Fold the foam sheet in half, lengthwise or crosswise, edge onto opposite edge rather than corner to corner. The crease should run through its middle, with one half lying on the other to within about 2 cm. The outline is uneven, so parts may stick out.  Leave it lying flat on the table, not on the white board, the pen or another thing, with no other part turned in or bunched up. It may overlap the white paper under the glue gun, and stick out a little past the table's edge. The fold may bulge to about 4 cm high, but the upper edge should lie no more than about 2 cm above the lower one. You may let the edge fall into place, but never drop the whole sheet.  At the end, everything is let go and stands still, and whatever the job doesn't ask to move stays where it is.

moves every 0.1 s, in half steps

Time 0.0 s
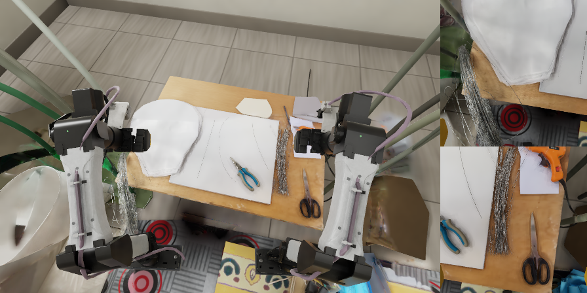C559 R569657344501586552599505489094 L428656351504585552600500493094

R506512527503502499460
R514522554504504500460
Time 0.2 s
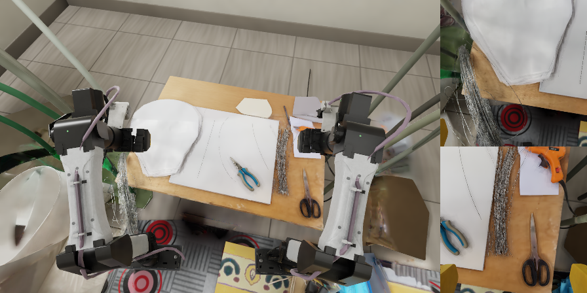C559 R570658344501585552599505489074 L428656351504585552600500493094

R519530572504506500460
R519536576504506500477
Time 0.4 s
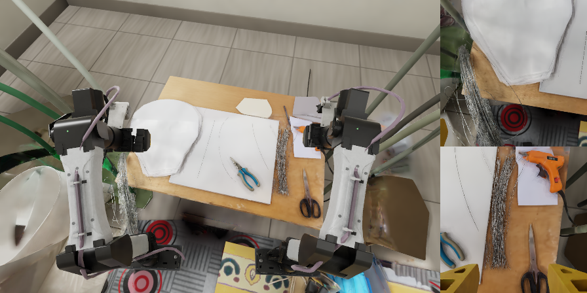C559 R572661352502584554599505488039 L428656351504585552600500493094

R516534577506506501488
R514530574507506499500
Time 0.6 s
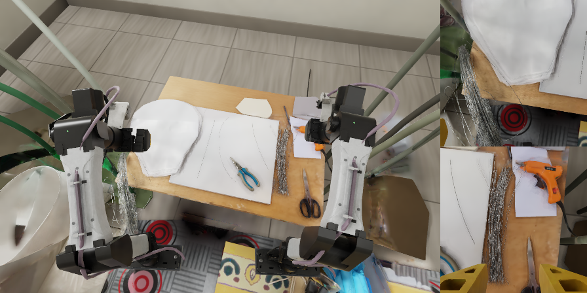C559 R574664359503583556599505487033 L428656351504585552600500493094

R514530574504506500500
R515532576504508500500
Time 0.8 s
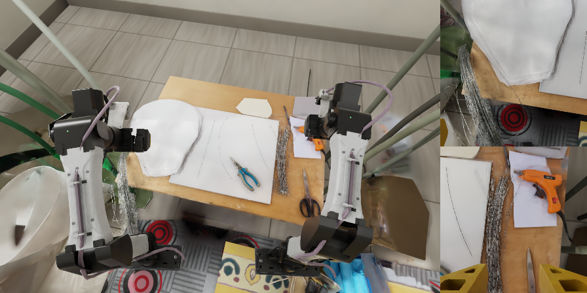C559 R575667365504583556599505486033 L428656351504585552600500493094

R516530577507508499500
R516528579507508499500
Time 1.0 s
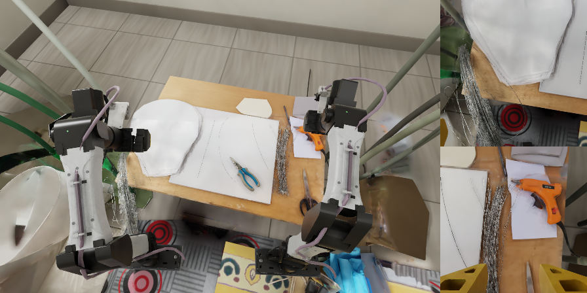C559 R577670372505582557599505484033 L428656351504585552600500493094

R515526576507508499500
R516524579507508499500
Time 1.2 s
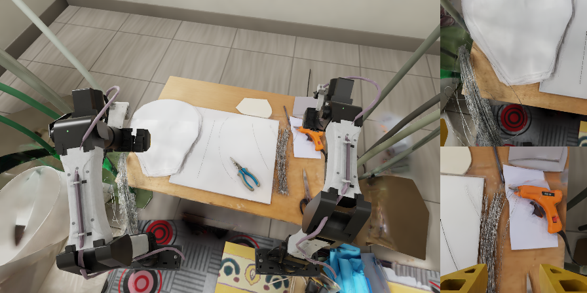C559 R578675377506582557598505483033 L428656351504585552600500493094

R516516583512508499500
R518506589514506497500
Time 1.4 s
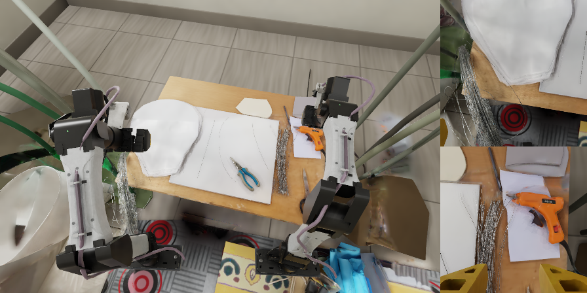C559 R580679383507582558598505481033 L428656351504585552600500493094

R517502586514506497500
R518502589514506497500
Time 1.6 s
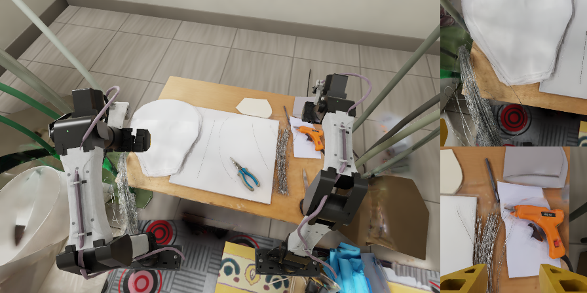C559 R581682390508580559598505480033 L428656351504585552600500493094

R517504590514508497500
R517504590515508496500
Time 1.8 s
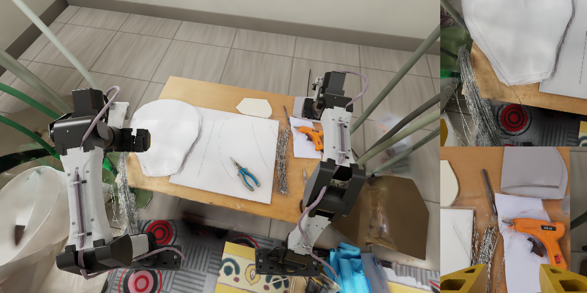C559 R583684396509579560598505479033 L428656351504585552600500493094

R515506590515508496500
R515504590514508497500
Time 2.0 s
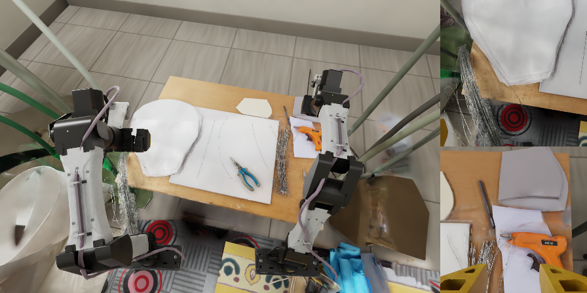C559 R584687402510578561597505477033 L428656351504585552600500493094

R515502585514506497500
R511494566514506497500
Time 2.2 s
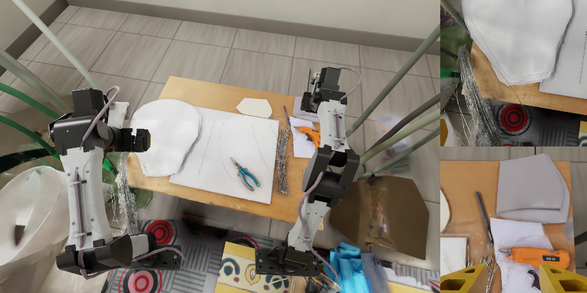C559 R586690408511577562597505476033 L428656351504585552600500493094

R508490556512504497500
R507484553512504497500
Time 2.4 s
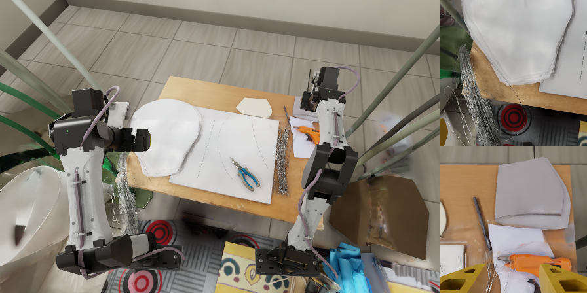C559 R587691411512577563597505475033 L428656351504585552600500493094

R506484555514504497500
R505490548512504499500
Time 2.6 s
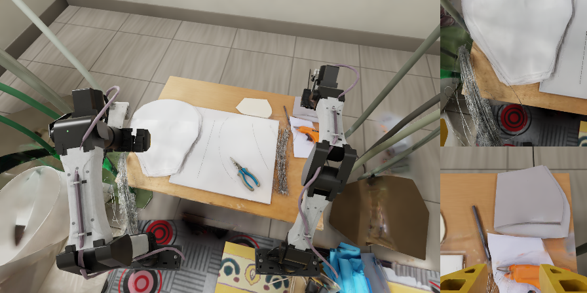C559 R588692414513576564597505475033 L428656351504585552600500493094

R503490543510504498500
R503486538510504498500
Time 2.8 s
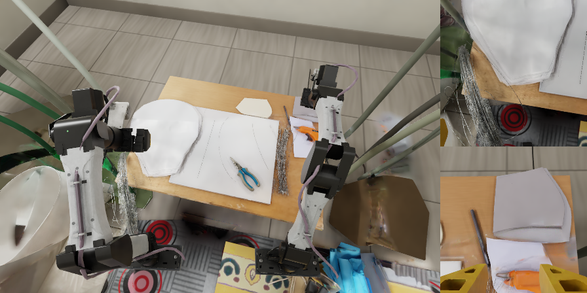C559 R588693416513576564597505474033 L428656351504585552600500493094

R502482536510502498500
R500482535510502498500
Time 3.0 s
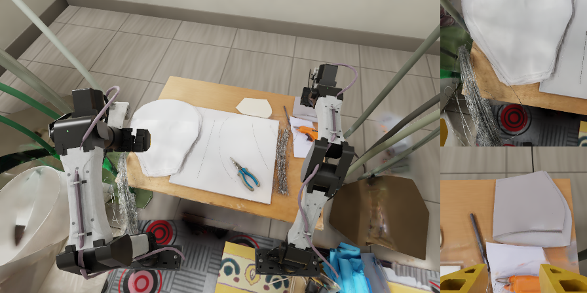C559 R588693418514575565596505474033 L428656351504585552600500493094

R501484533510502498500
R500488530509502500500
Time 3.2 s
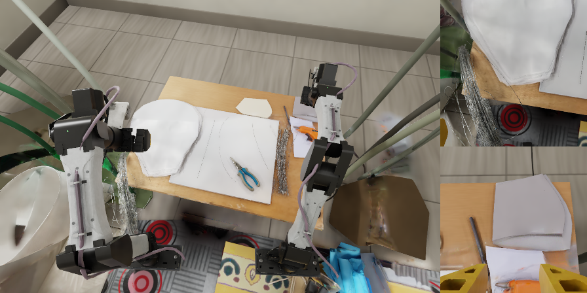C559 R589693419514575565596505474033 L428656351504585552600500493094

R500486526509502500500
R499482523509502500500
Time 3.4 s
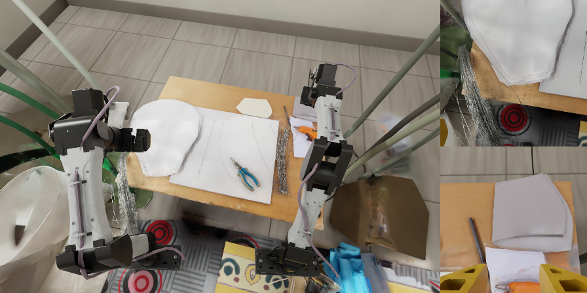C559 R589694419514575565596505474033 L428656351504585552600500493094

R497478521510502498500
R497476521510502498500
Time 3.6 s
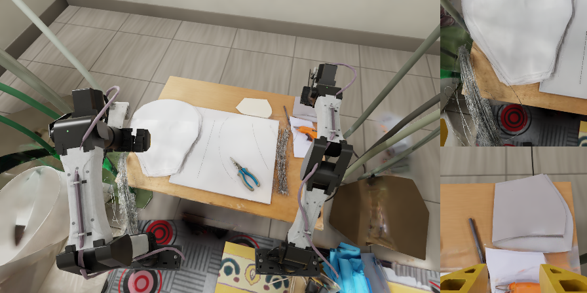C559 R589694420514575565596505474033 L428656351504585552600500493094

R497478521510502498500
R496478518507502499500
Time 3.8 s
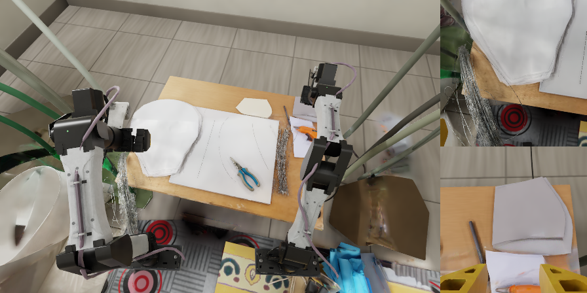C559 R589694420514574566596505473033 L428656351504585552600500493094

R496484514507500499500
R499492508
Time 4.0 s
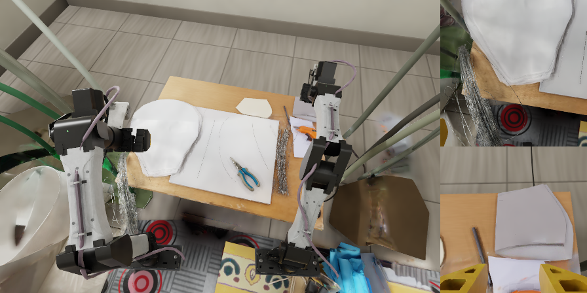C559 R589692422515572568596505473033 L428656351504585552600500493094

hold
hold
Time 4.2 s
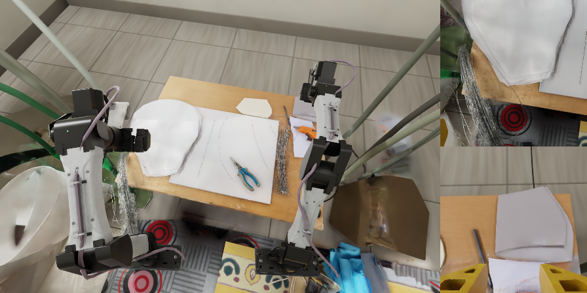C559 R589691422515572568596505473033 L428656351504585552600500493094

hold
R496524520503500499500
R491546540507500499500
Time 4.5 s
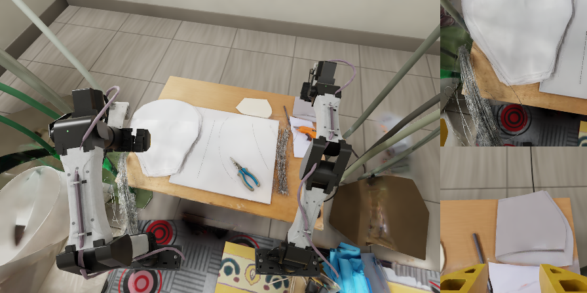C559 R589691425515569570596506473033 L428656351504585552600500493094

R489560541
R485576539500500500500
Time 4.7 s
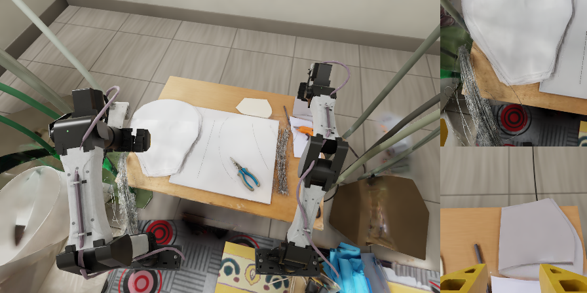C559 R588696429515568572596506474033 L428656351504585552600500493094

R490578544505500498500
R494562539505500498500
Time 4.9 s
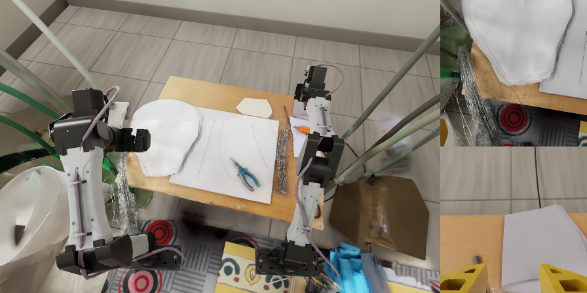C559 R587701434516565574596506474033 L428656351504585552600500493094

R493572532501500498500
R494582534501500498500
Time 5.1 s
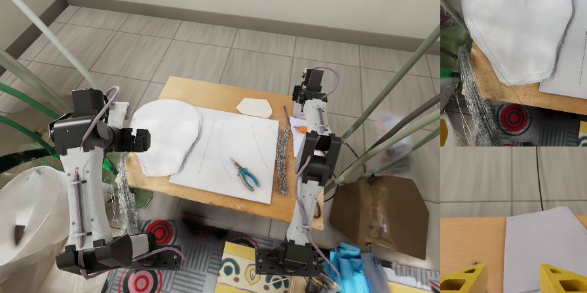C559 R586705436516564575597506474033 L428656351504585552600500493094

R494570534
R495572533502500501500
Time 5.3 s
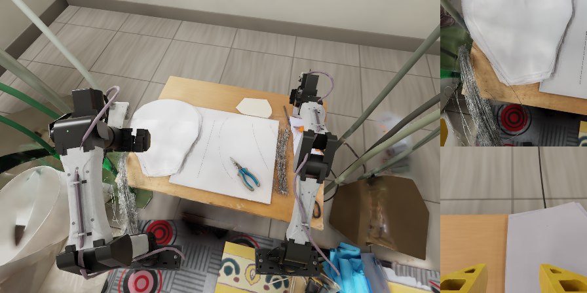C559 R586714439516565575597505475033 L428656351504585552600500493094

R497556536
R501546533507500499500
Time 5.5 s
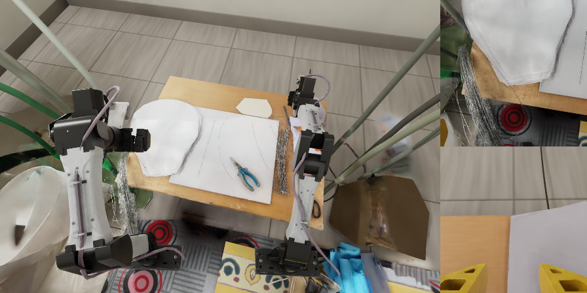C559 R586720442516563576597506475033 L428656351504585552600500493094

R501530522
R502526516
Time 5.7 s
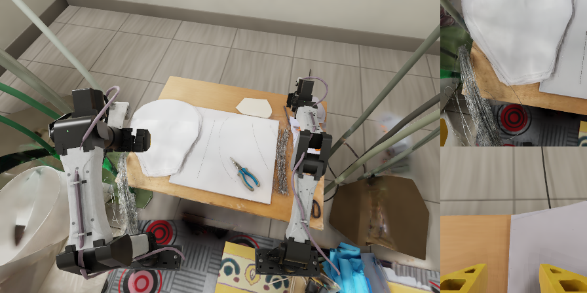C559 R586724443516563576597506475033 L428656351504585552600500493094

R502520516
R502518516
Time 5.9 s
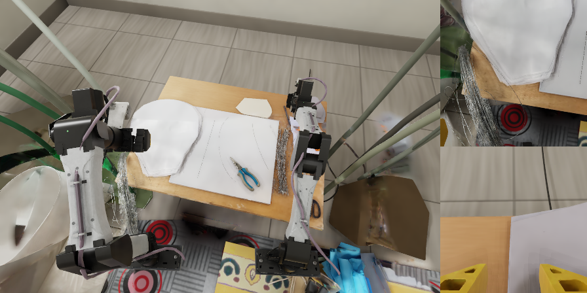C559 R586725444516563576597506475033 L428656351504585552600500493094

R501522512
R502520510
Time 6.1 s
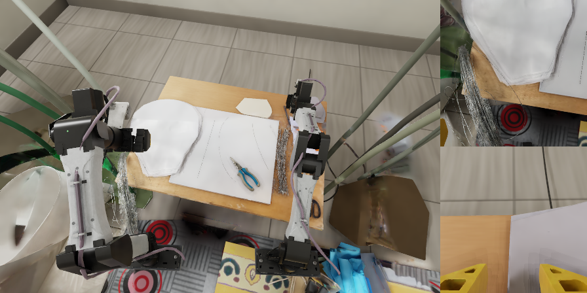C559 R586728445516563576597506475033 L428656351504585552600500493094

R502516510
R501512512
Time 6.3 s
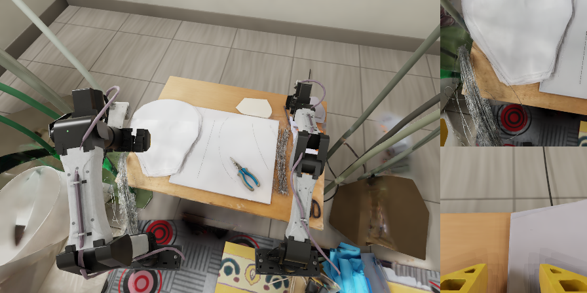C559 R586729445516563576597506474033 L428656351504585552600500493094

R501510512
R502512510
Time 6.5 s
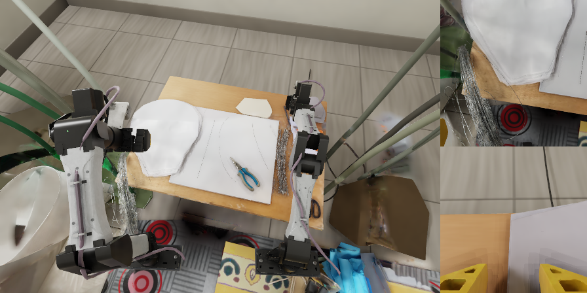C559 R586730446516563576597506475033 L428656351504585552600500493094

R501510507
R500504504
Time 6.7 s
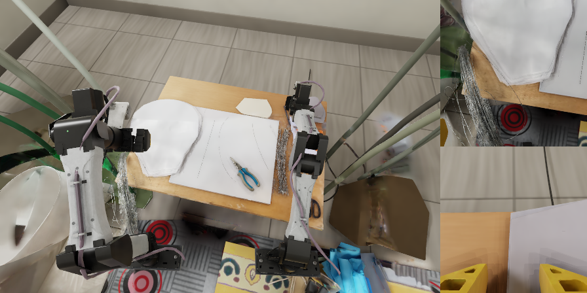C559 R586732446516563576597506474033 L428656351504585552600500493094

R502498505
R500496504
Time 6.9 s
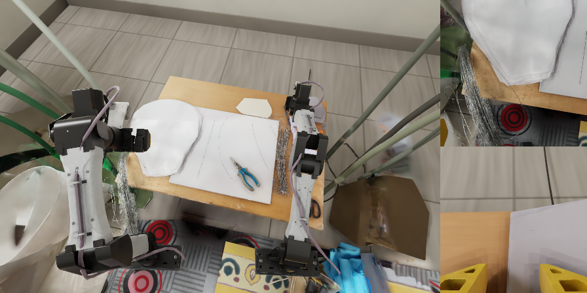C559 R586732446516563576597506474033 L428656351504585552600500493094

R500496504
R500498504
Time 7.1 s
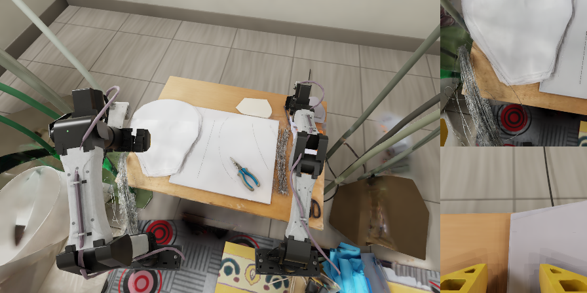C559 R586731446516562576597506475033 L428656351504585552600500493094

hold
hold
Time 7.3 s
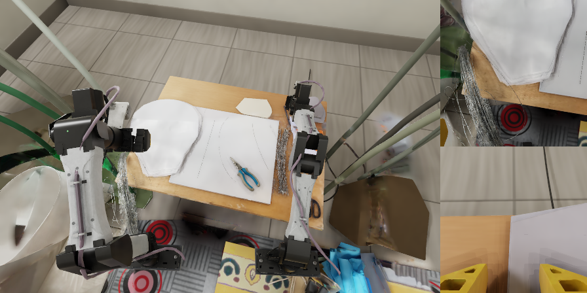C559 R586731447517562577597506475033 L428656351504585552600500493094

hold
hold
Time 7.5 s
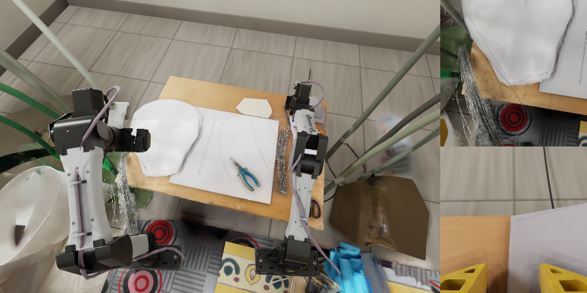C559 R586731447517562577597506475033 L428656351504585552600500493094

R500500500500500500467
R500500500500500500467
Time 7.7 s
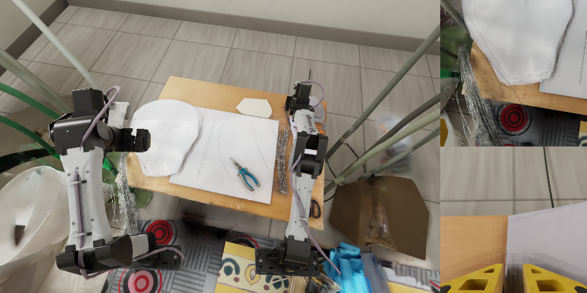C559 R586731447517562577597506475010 L428656351504585552600500493094

R500500500500500500488
R500500500500500500492
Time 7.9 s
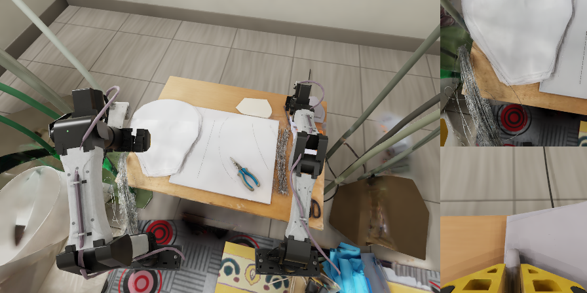C559 R586731447517562577597506475008 L428656351504585552600500493094

R500500500500500500492
R500500500500500500492
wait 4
R500488500504500515492
R503476499507500529492
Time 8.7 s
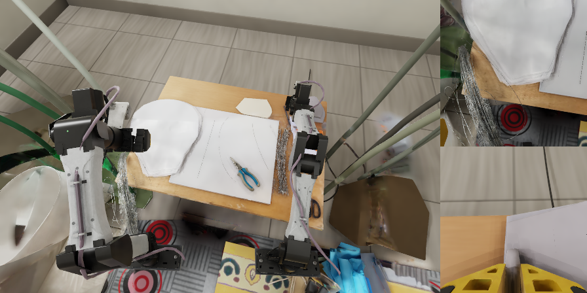C559 R586731447516562577596508474008 L428656351504585552600500493094

R504466500511500544492
R503454499514498552492
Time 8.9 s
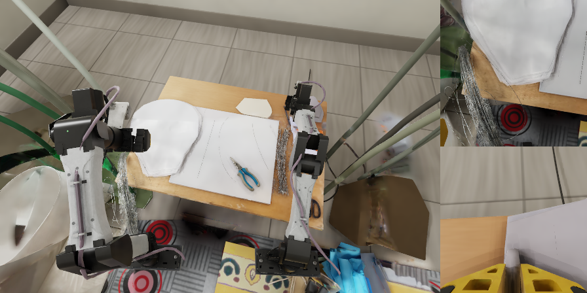C559 R585731447511562578596514475008 L428656351504585552600500493094

R510446498515498557492
R511438496516498557492
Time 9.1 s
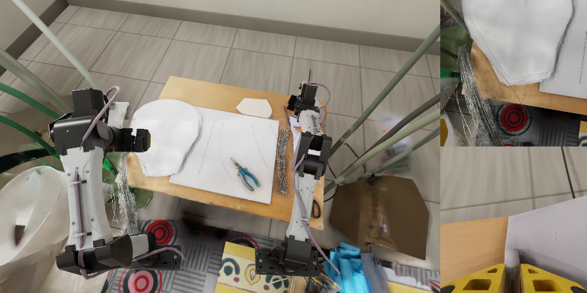C559 R586731447503561579592530474008 L428656351504585552600500493094

R505430498518498558492
R500424500520498559492
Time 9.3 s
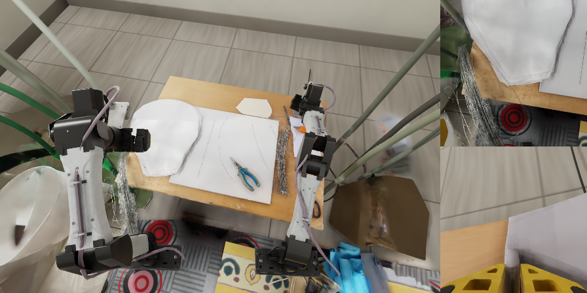C559 R587730447496558581587542474008 L428656351504585552600500493094

R498422499520496559492
R498422495518496558492
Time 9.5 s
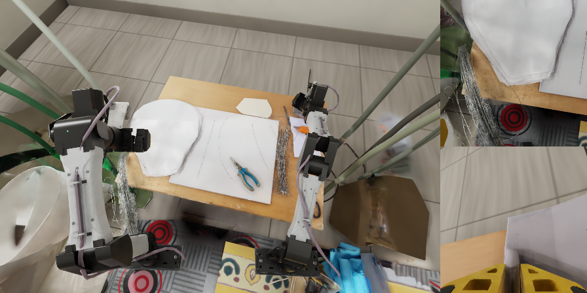C559 R588727448489553584580555475008 L428656351504585552600500493094

R502424490517496560492
R506426487516496559492
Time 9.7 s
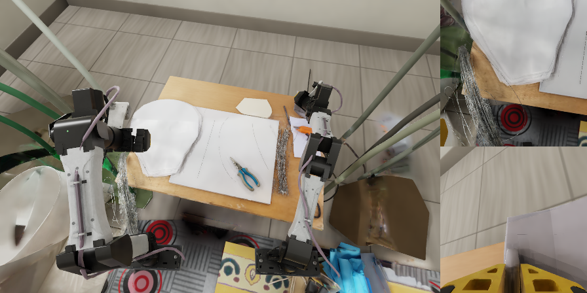C559 R588724449484547587572566478008 L428656351504585552600500493094

R518432479513494560492
R530436476513494560492
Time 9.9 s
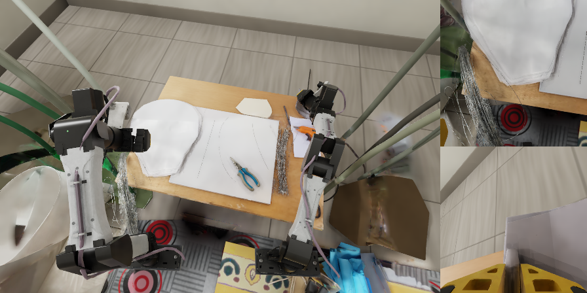C559 R589721449479542588565573480008 L428656351504585552600500493094

R549444469511494555492
R561458466507494549492
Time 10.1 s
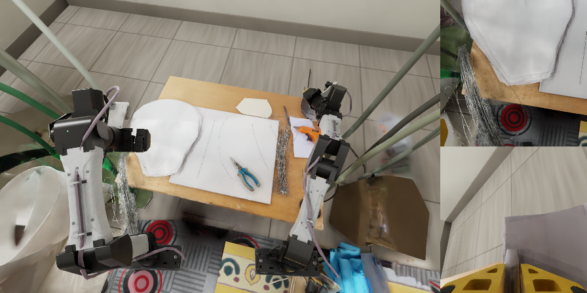C559 R594717448475535590555582483008 L428656351504585552600500493094

R566478463503492538492
R568488469503492528492
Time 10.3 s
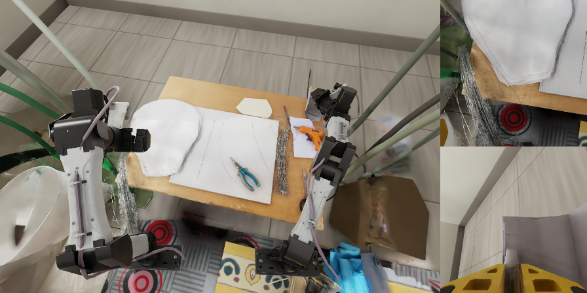C559 R602714445472530591545588485008 L428656351504585552600500493094

R541498476503492519492
R532516477498492514492
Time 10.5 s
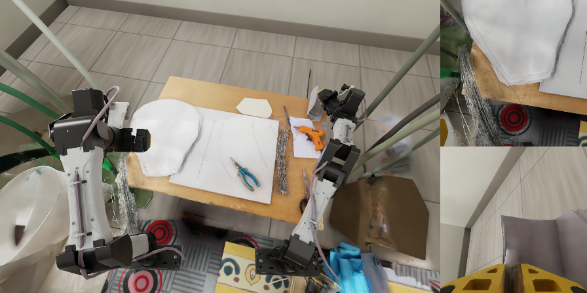C559 R607714444472528592542590485008 L428656351504585552600500493094

R531524479498492510492
R532524481499492508492
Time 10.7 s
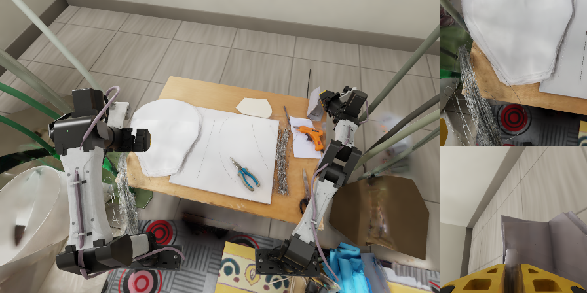C559 R609716443470528591541590486008 L428656351504585552600500493094

R518518484499492506492
R523514482500494504492
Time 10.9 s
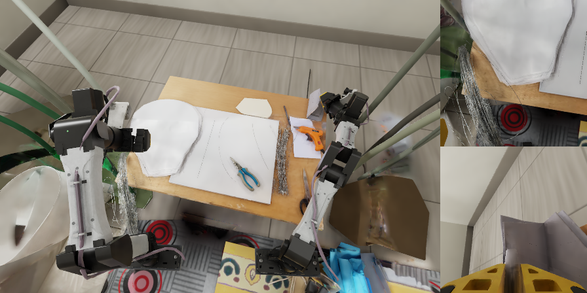C559 R610718443470528591540591485008 L428656351504585552600500493094

R522512484499494502492
R520512485499494502492
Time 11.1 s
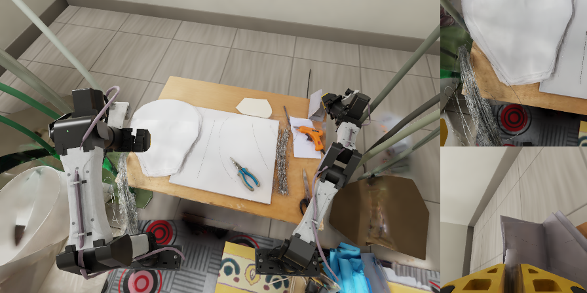C559 R612718442469528591539591485008 L428656351504585552600500493094

R519514486502494501492
R517516486502494501492
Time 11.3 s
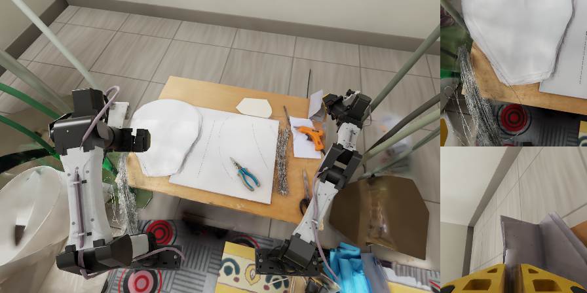C559 R613719442469528591539591485008 L428656351504585552600500493094

R517516486
R515516485500494500492
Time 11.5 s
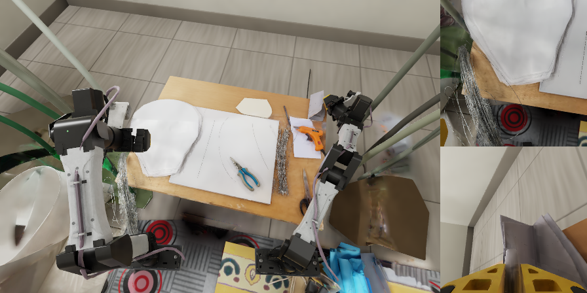C559 R614720442469527591539591486008 L428656351504585552600500493094

R513514486500494500492
R510510487500494500492
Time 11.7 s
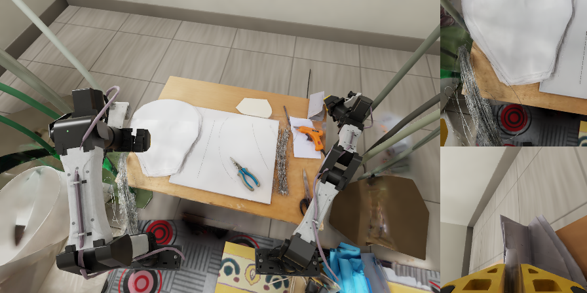C559 R615721442469528591539591486008 L428656351504585552600500493094

R507506488500494500492
R503504488500494500492
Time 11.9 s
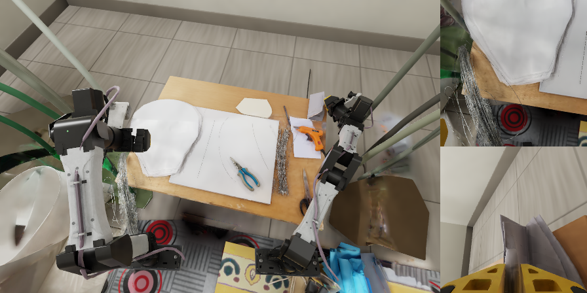C559 R615722442469528591539591486008 L428656351504585552600500493094

R503502488
R503504488
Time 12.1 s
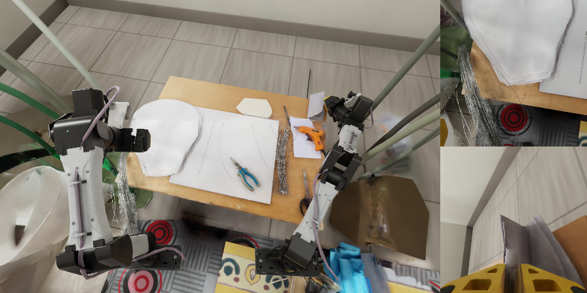C559 R615722442469528591539591486008 L428656351504585552600500493094

R503504488
R504504491
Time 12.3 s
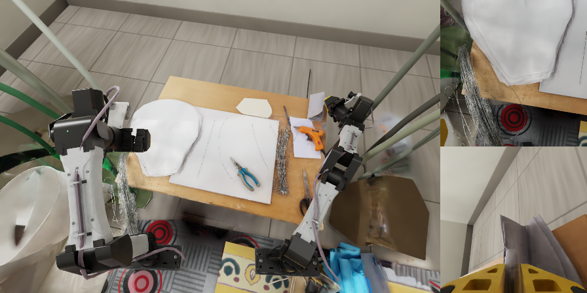C559 R615722441468528591540591486008 L428656351504585552600500493094

R503504493
R500502496
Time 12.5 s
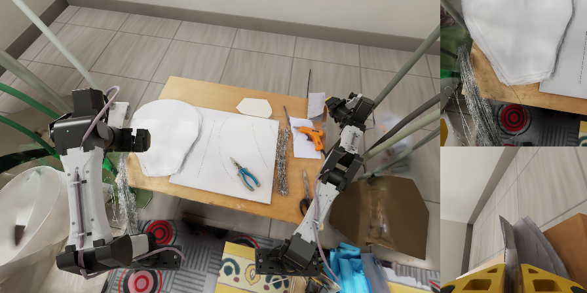C559 R616722440468528591540591486008 L428656351504585552600500493094

hold
hold
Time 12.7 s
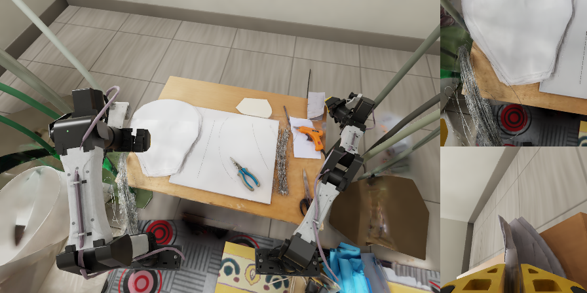C559 R616722440467527590540591487008 L428656351504585552600500493094

hold
hold
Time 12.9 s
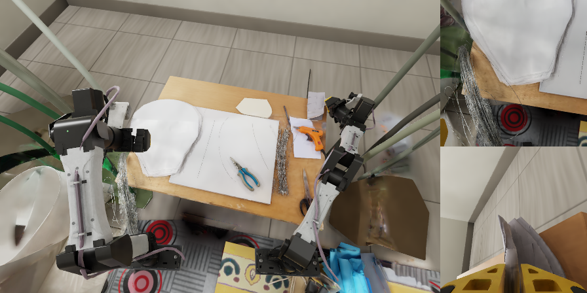C559 R616722440467527590540591487008 L428656351504585552600500493094

hold
hold
R500502500499500502524
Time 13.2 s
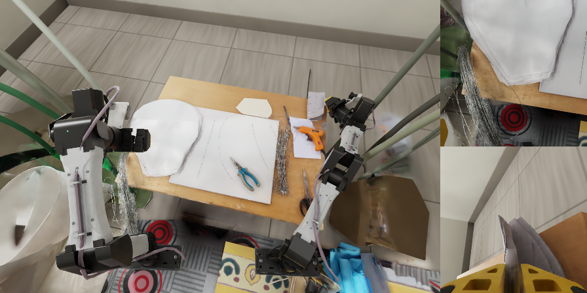C559 R616722440467527590540591487011 L428656351504585552600500493094

R500502500499500502524
R500502500499500502518
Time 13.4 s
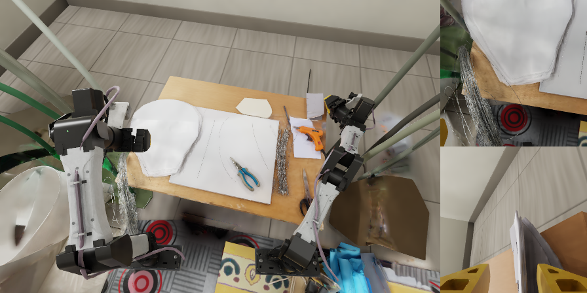C559 R616722440467527590539591487031 L428656351504585552600500493094

hold
hold
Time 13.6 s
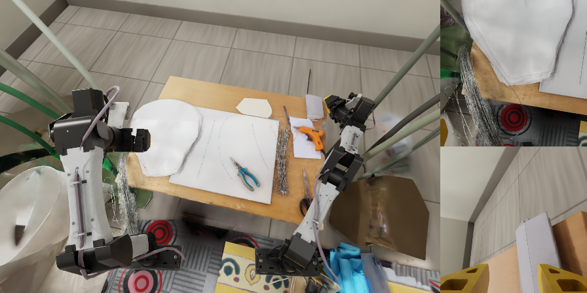C559 R616722440467527590539591487031 L428656351504585552600500493094

hold
R510474491496502485500
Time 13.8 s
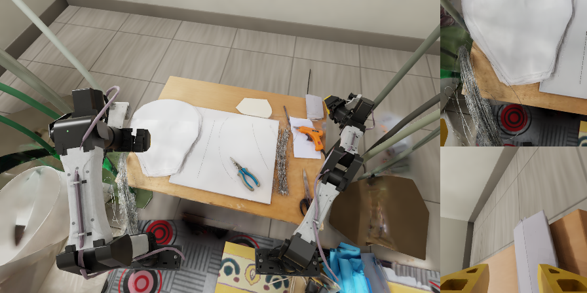C559 R616723440467528590539591487031 L428656351504585552600500493094

R520448485494502469500
R520410480497500451500
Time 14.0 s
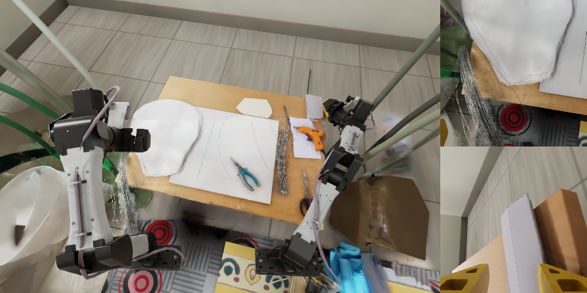C559 R614727437465536586540589479031 L428656351504585552600500493094

R518368479503502438500
R511346481506500431500
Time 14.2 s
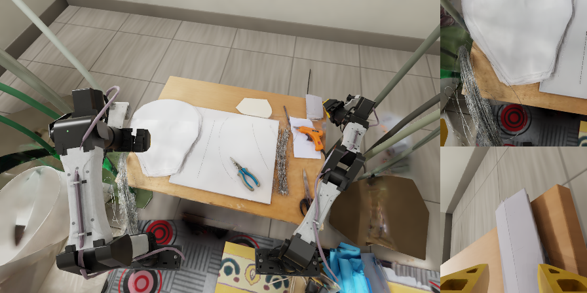C559 R615725435467542585547585476031 L428656351504585552600500493094

R509360489510500443500
R504374486507500444500
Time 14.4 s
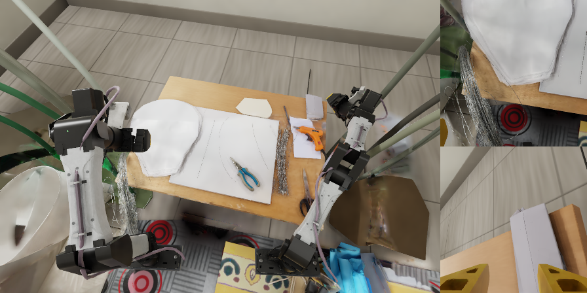C559 R617713433474545586560577478031 L428656351504585552600500493094

R487406479495500446500
R473420473487500444500
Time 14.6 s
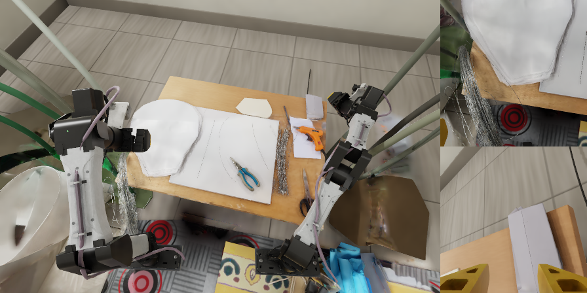C559 R616711431478551583567570475031 L428656351504585552600500493094

R465412476490498439500
R465400476491496435500
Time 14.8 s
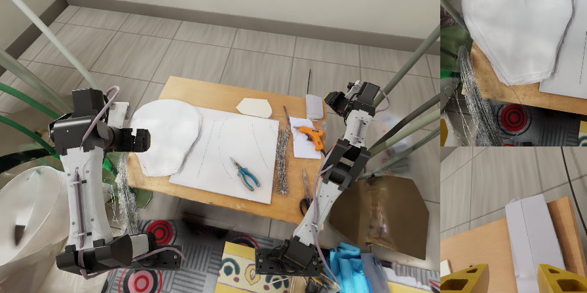C559 R613708429483558580575560473031 L428656351504585552600500493094

R469402471491496435500
R474412469489498436500
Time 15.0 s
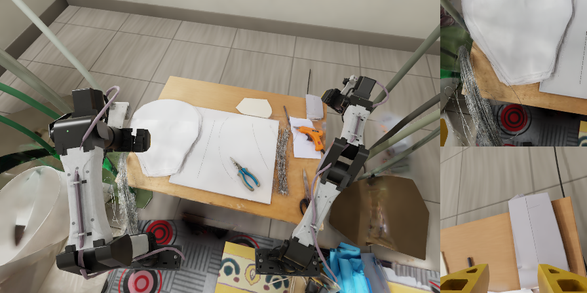C559 R610703427489563577583548473031 L428656351504585552600500493094

R486430477493500451500
R486440477493500456500
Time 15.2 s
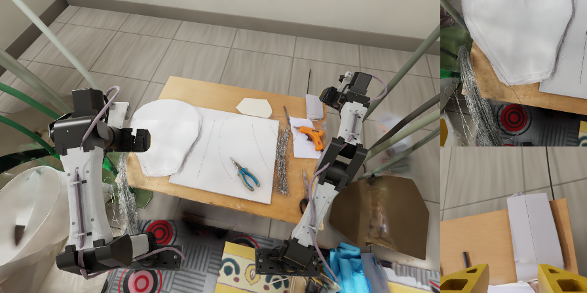C559 R608701426494566575588538473031 L428656351504585552600500493094

R485448474492500459500
R482446470491500461500
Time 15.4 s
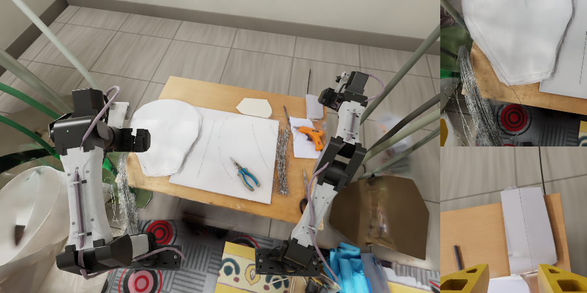C559 R607702424498569572591531472031 L428656351504585552600500493094

R487438479497500468500
R488434482498500469500
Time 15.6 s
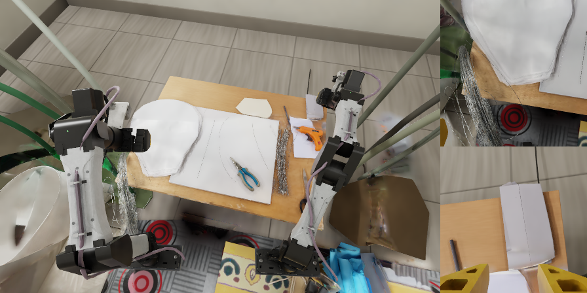C559 R606701424501571570593526473031 L428656351504585552600500493094

R491438481499502471500
R487440479499502471500
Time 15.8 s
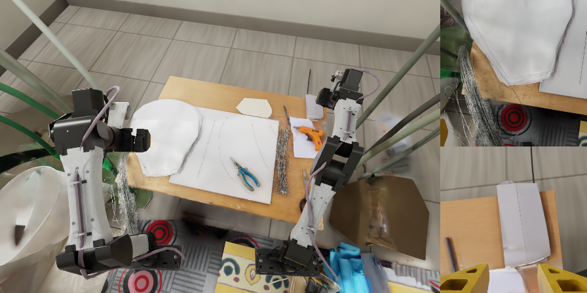C559 R605700423505572569594520472031 L428656351504585552600500493094

R484440478499502473500
R483438479499500473500
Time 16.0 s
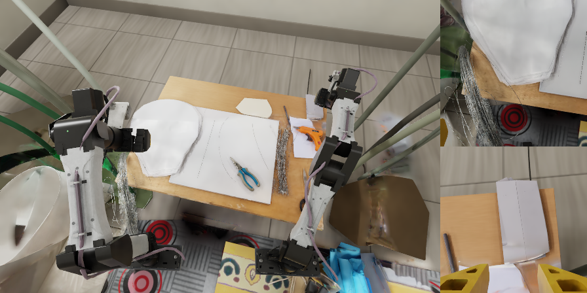C559 R604700422507573568595517473031 L428656351504585552600500493094

R485438480500500476500
R493442482503502479500
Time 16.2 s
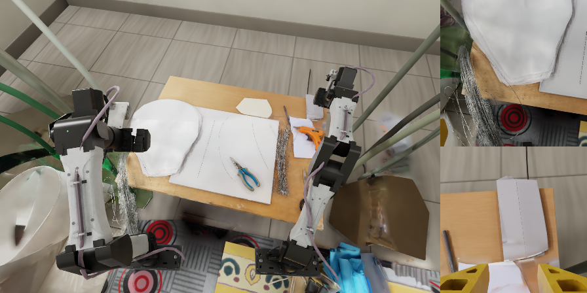C559 R603699422509574567596512473031 L428656351504585552600500493094

R496446483503502484500
R497448486504502486500
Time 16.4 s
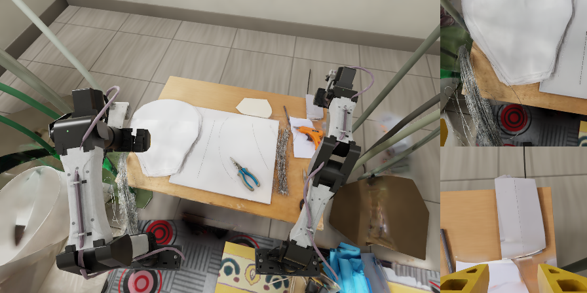C559 R603699421511574566596510473031 L428656351504585552600500493094

R497448488505502489500
R496446489507502490500
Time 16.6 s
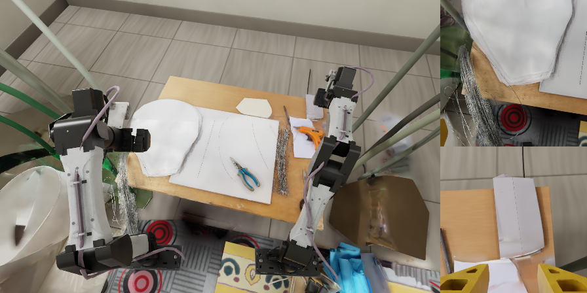C559 R603699421512575566596509473031 L428656351504585552600500493094

R496446489507502490500
R495450491506500492500
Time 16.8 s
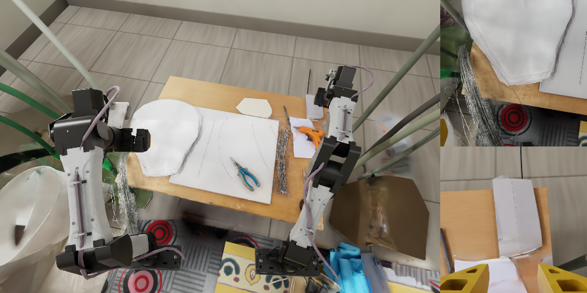C559 R603696420513574566596507473031 L428656351504585552600500493094

R496460494505500493500
R499482497
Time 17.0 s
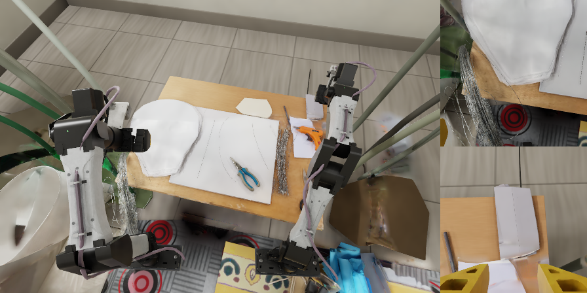C559 R602692420514572568596506473031 L428656351504585552600500493094

hold
R500512500
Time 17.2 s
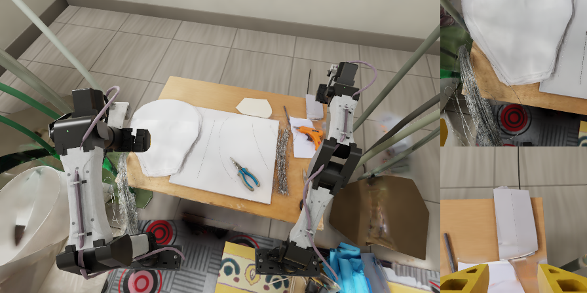C559 R603690420515571568596505473031 L428656351504585552600500493094

R500512500
R498512499
R500510500
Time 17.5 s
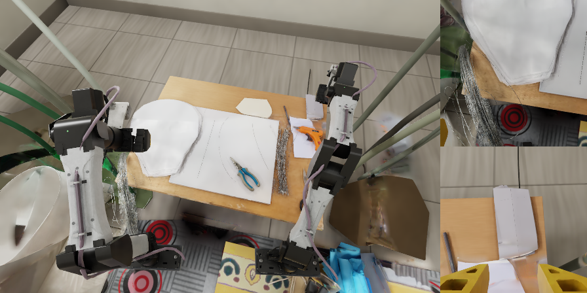C559 R603691420515572568596505473031 L428656351504585552600500493094

R499510502
R499506502
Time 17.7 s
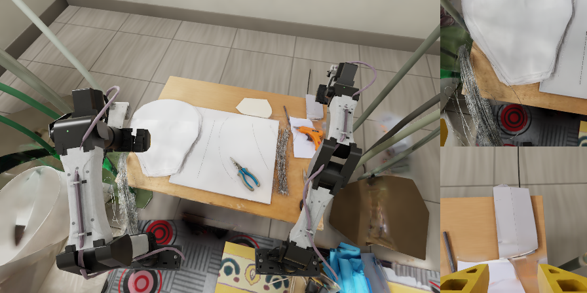C559 R602691420515572568596505473031 L428656351504585552600500493094

R499506502
R499506502
R499506502
R499506502
R499506502
R499506502
R499506502
R499506502
R502506501
R502504501
R502504501
R502504501
R502504501
R502504501
R502504501
R502504501
hold
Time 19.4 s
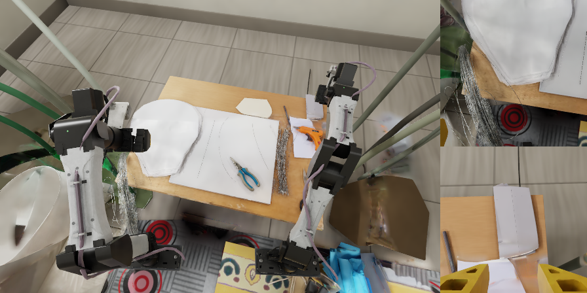C559 R602692420515572567596505473031 L428656351504585552600500493094

hold
hold
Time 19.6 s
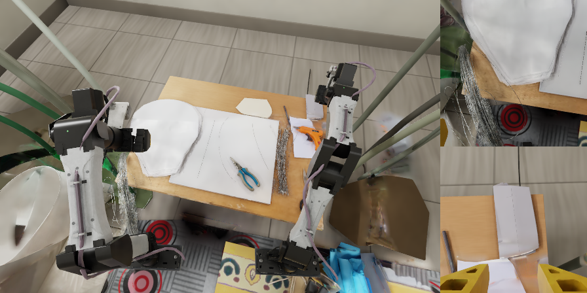C559 R602692420515572567596505473031 L428656351504585552600500493094

done
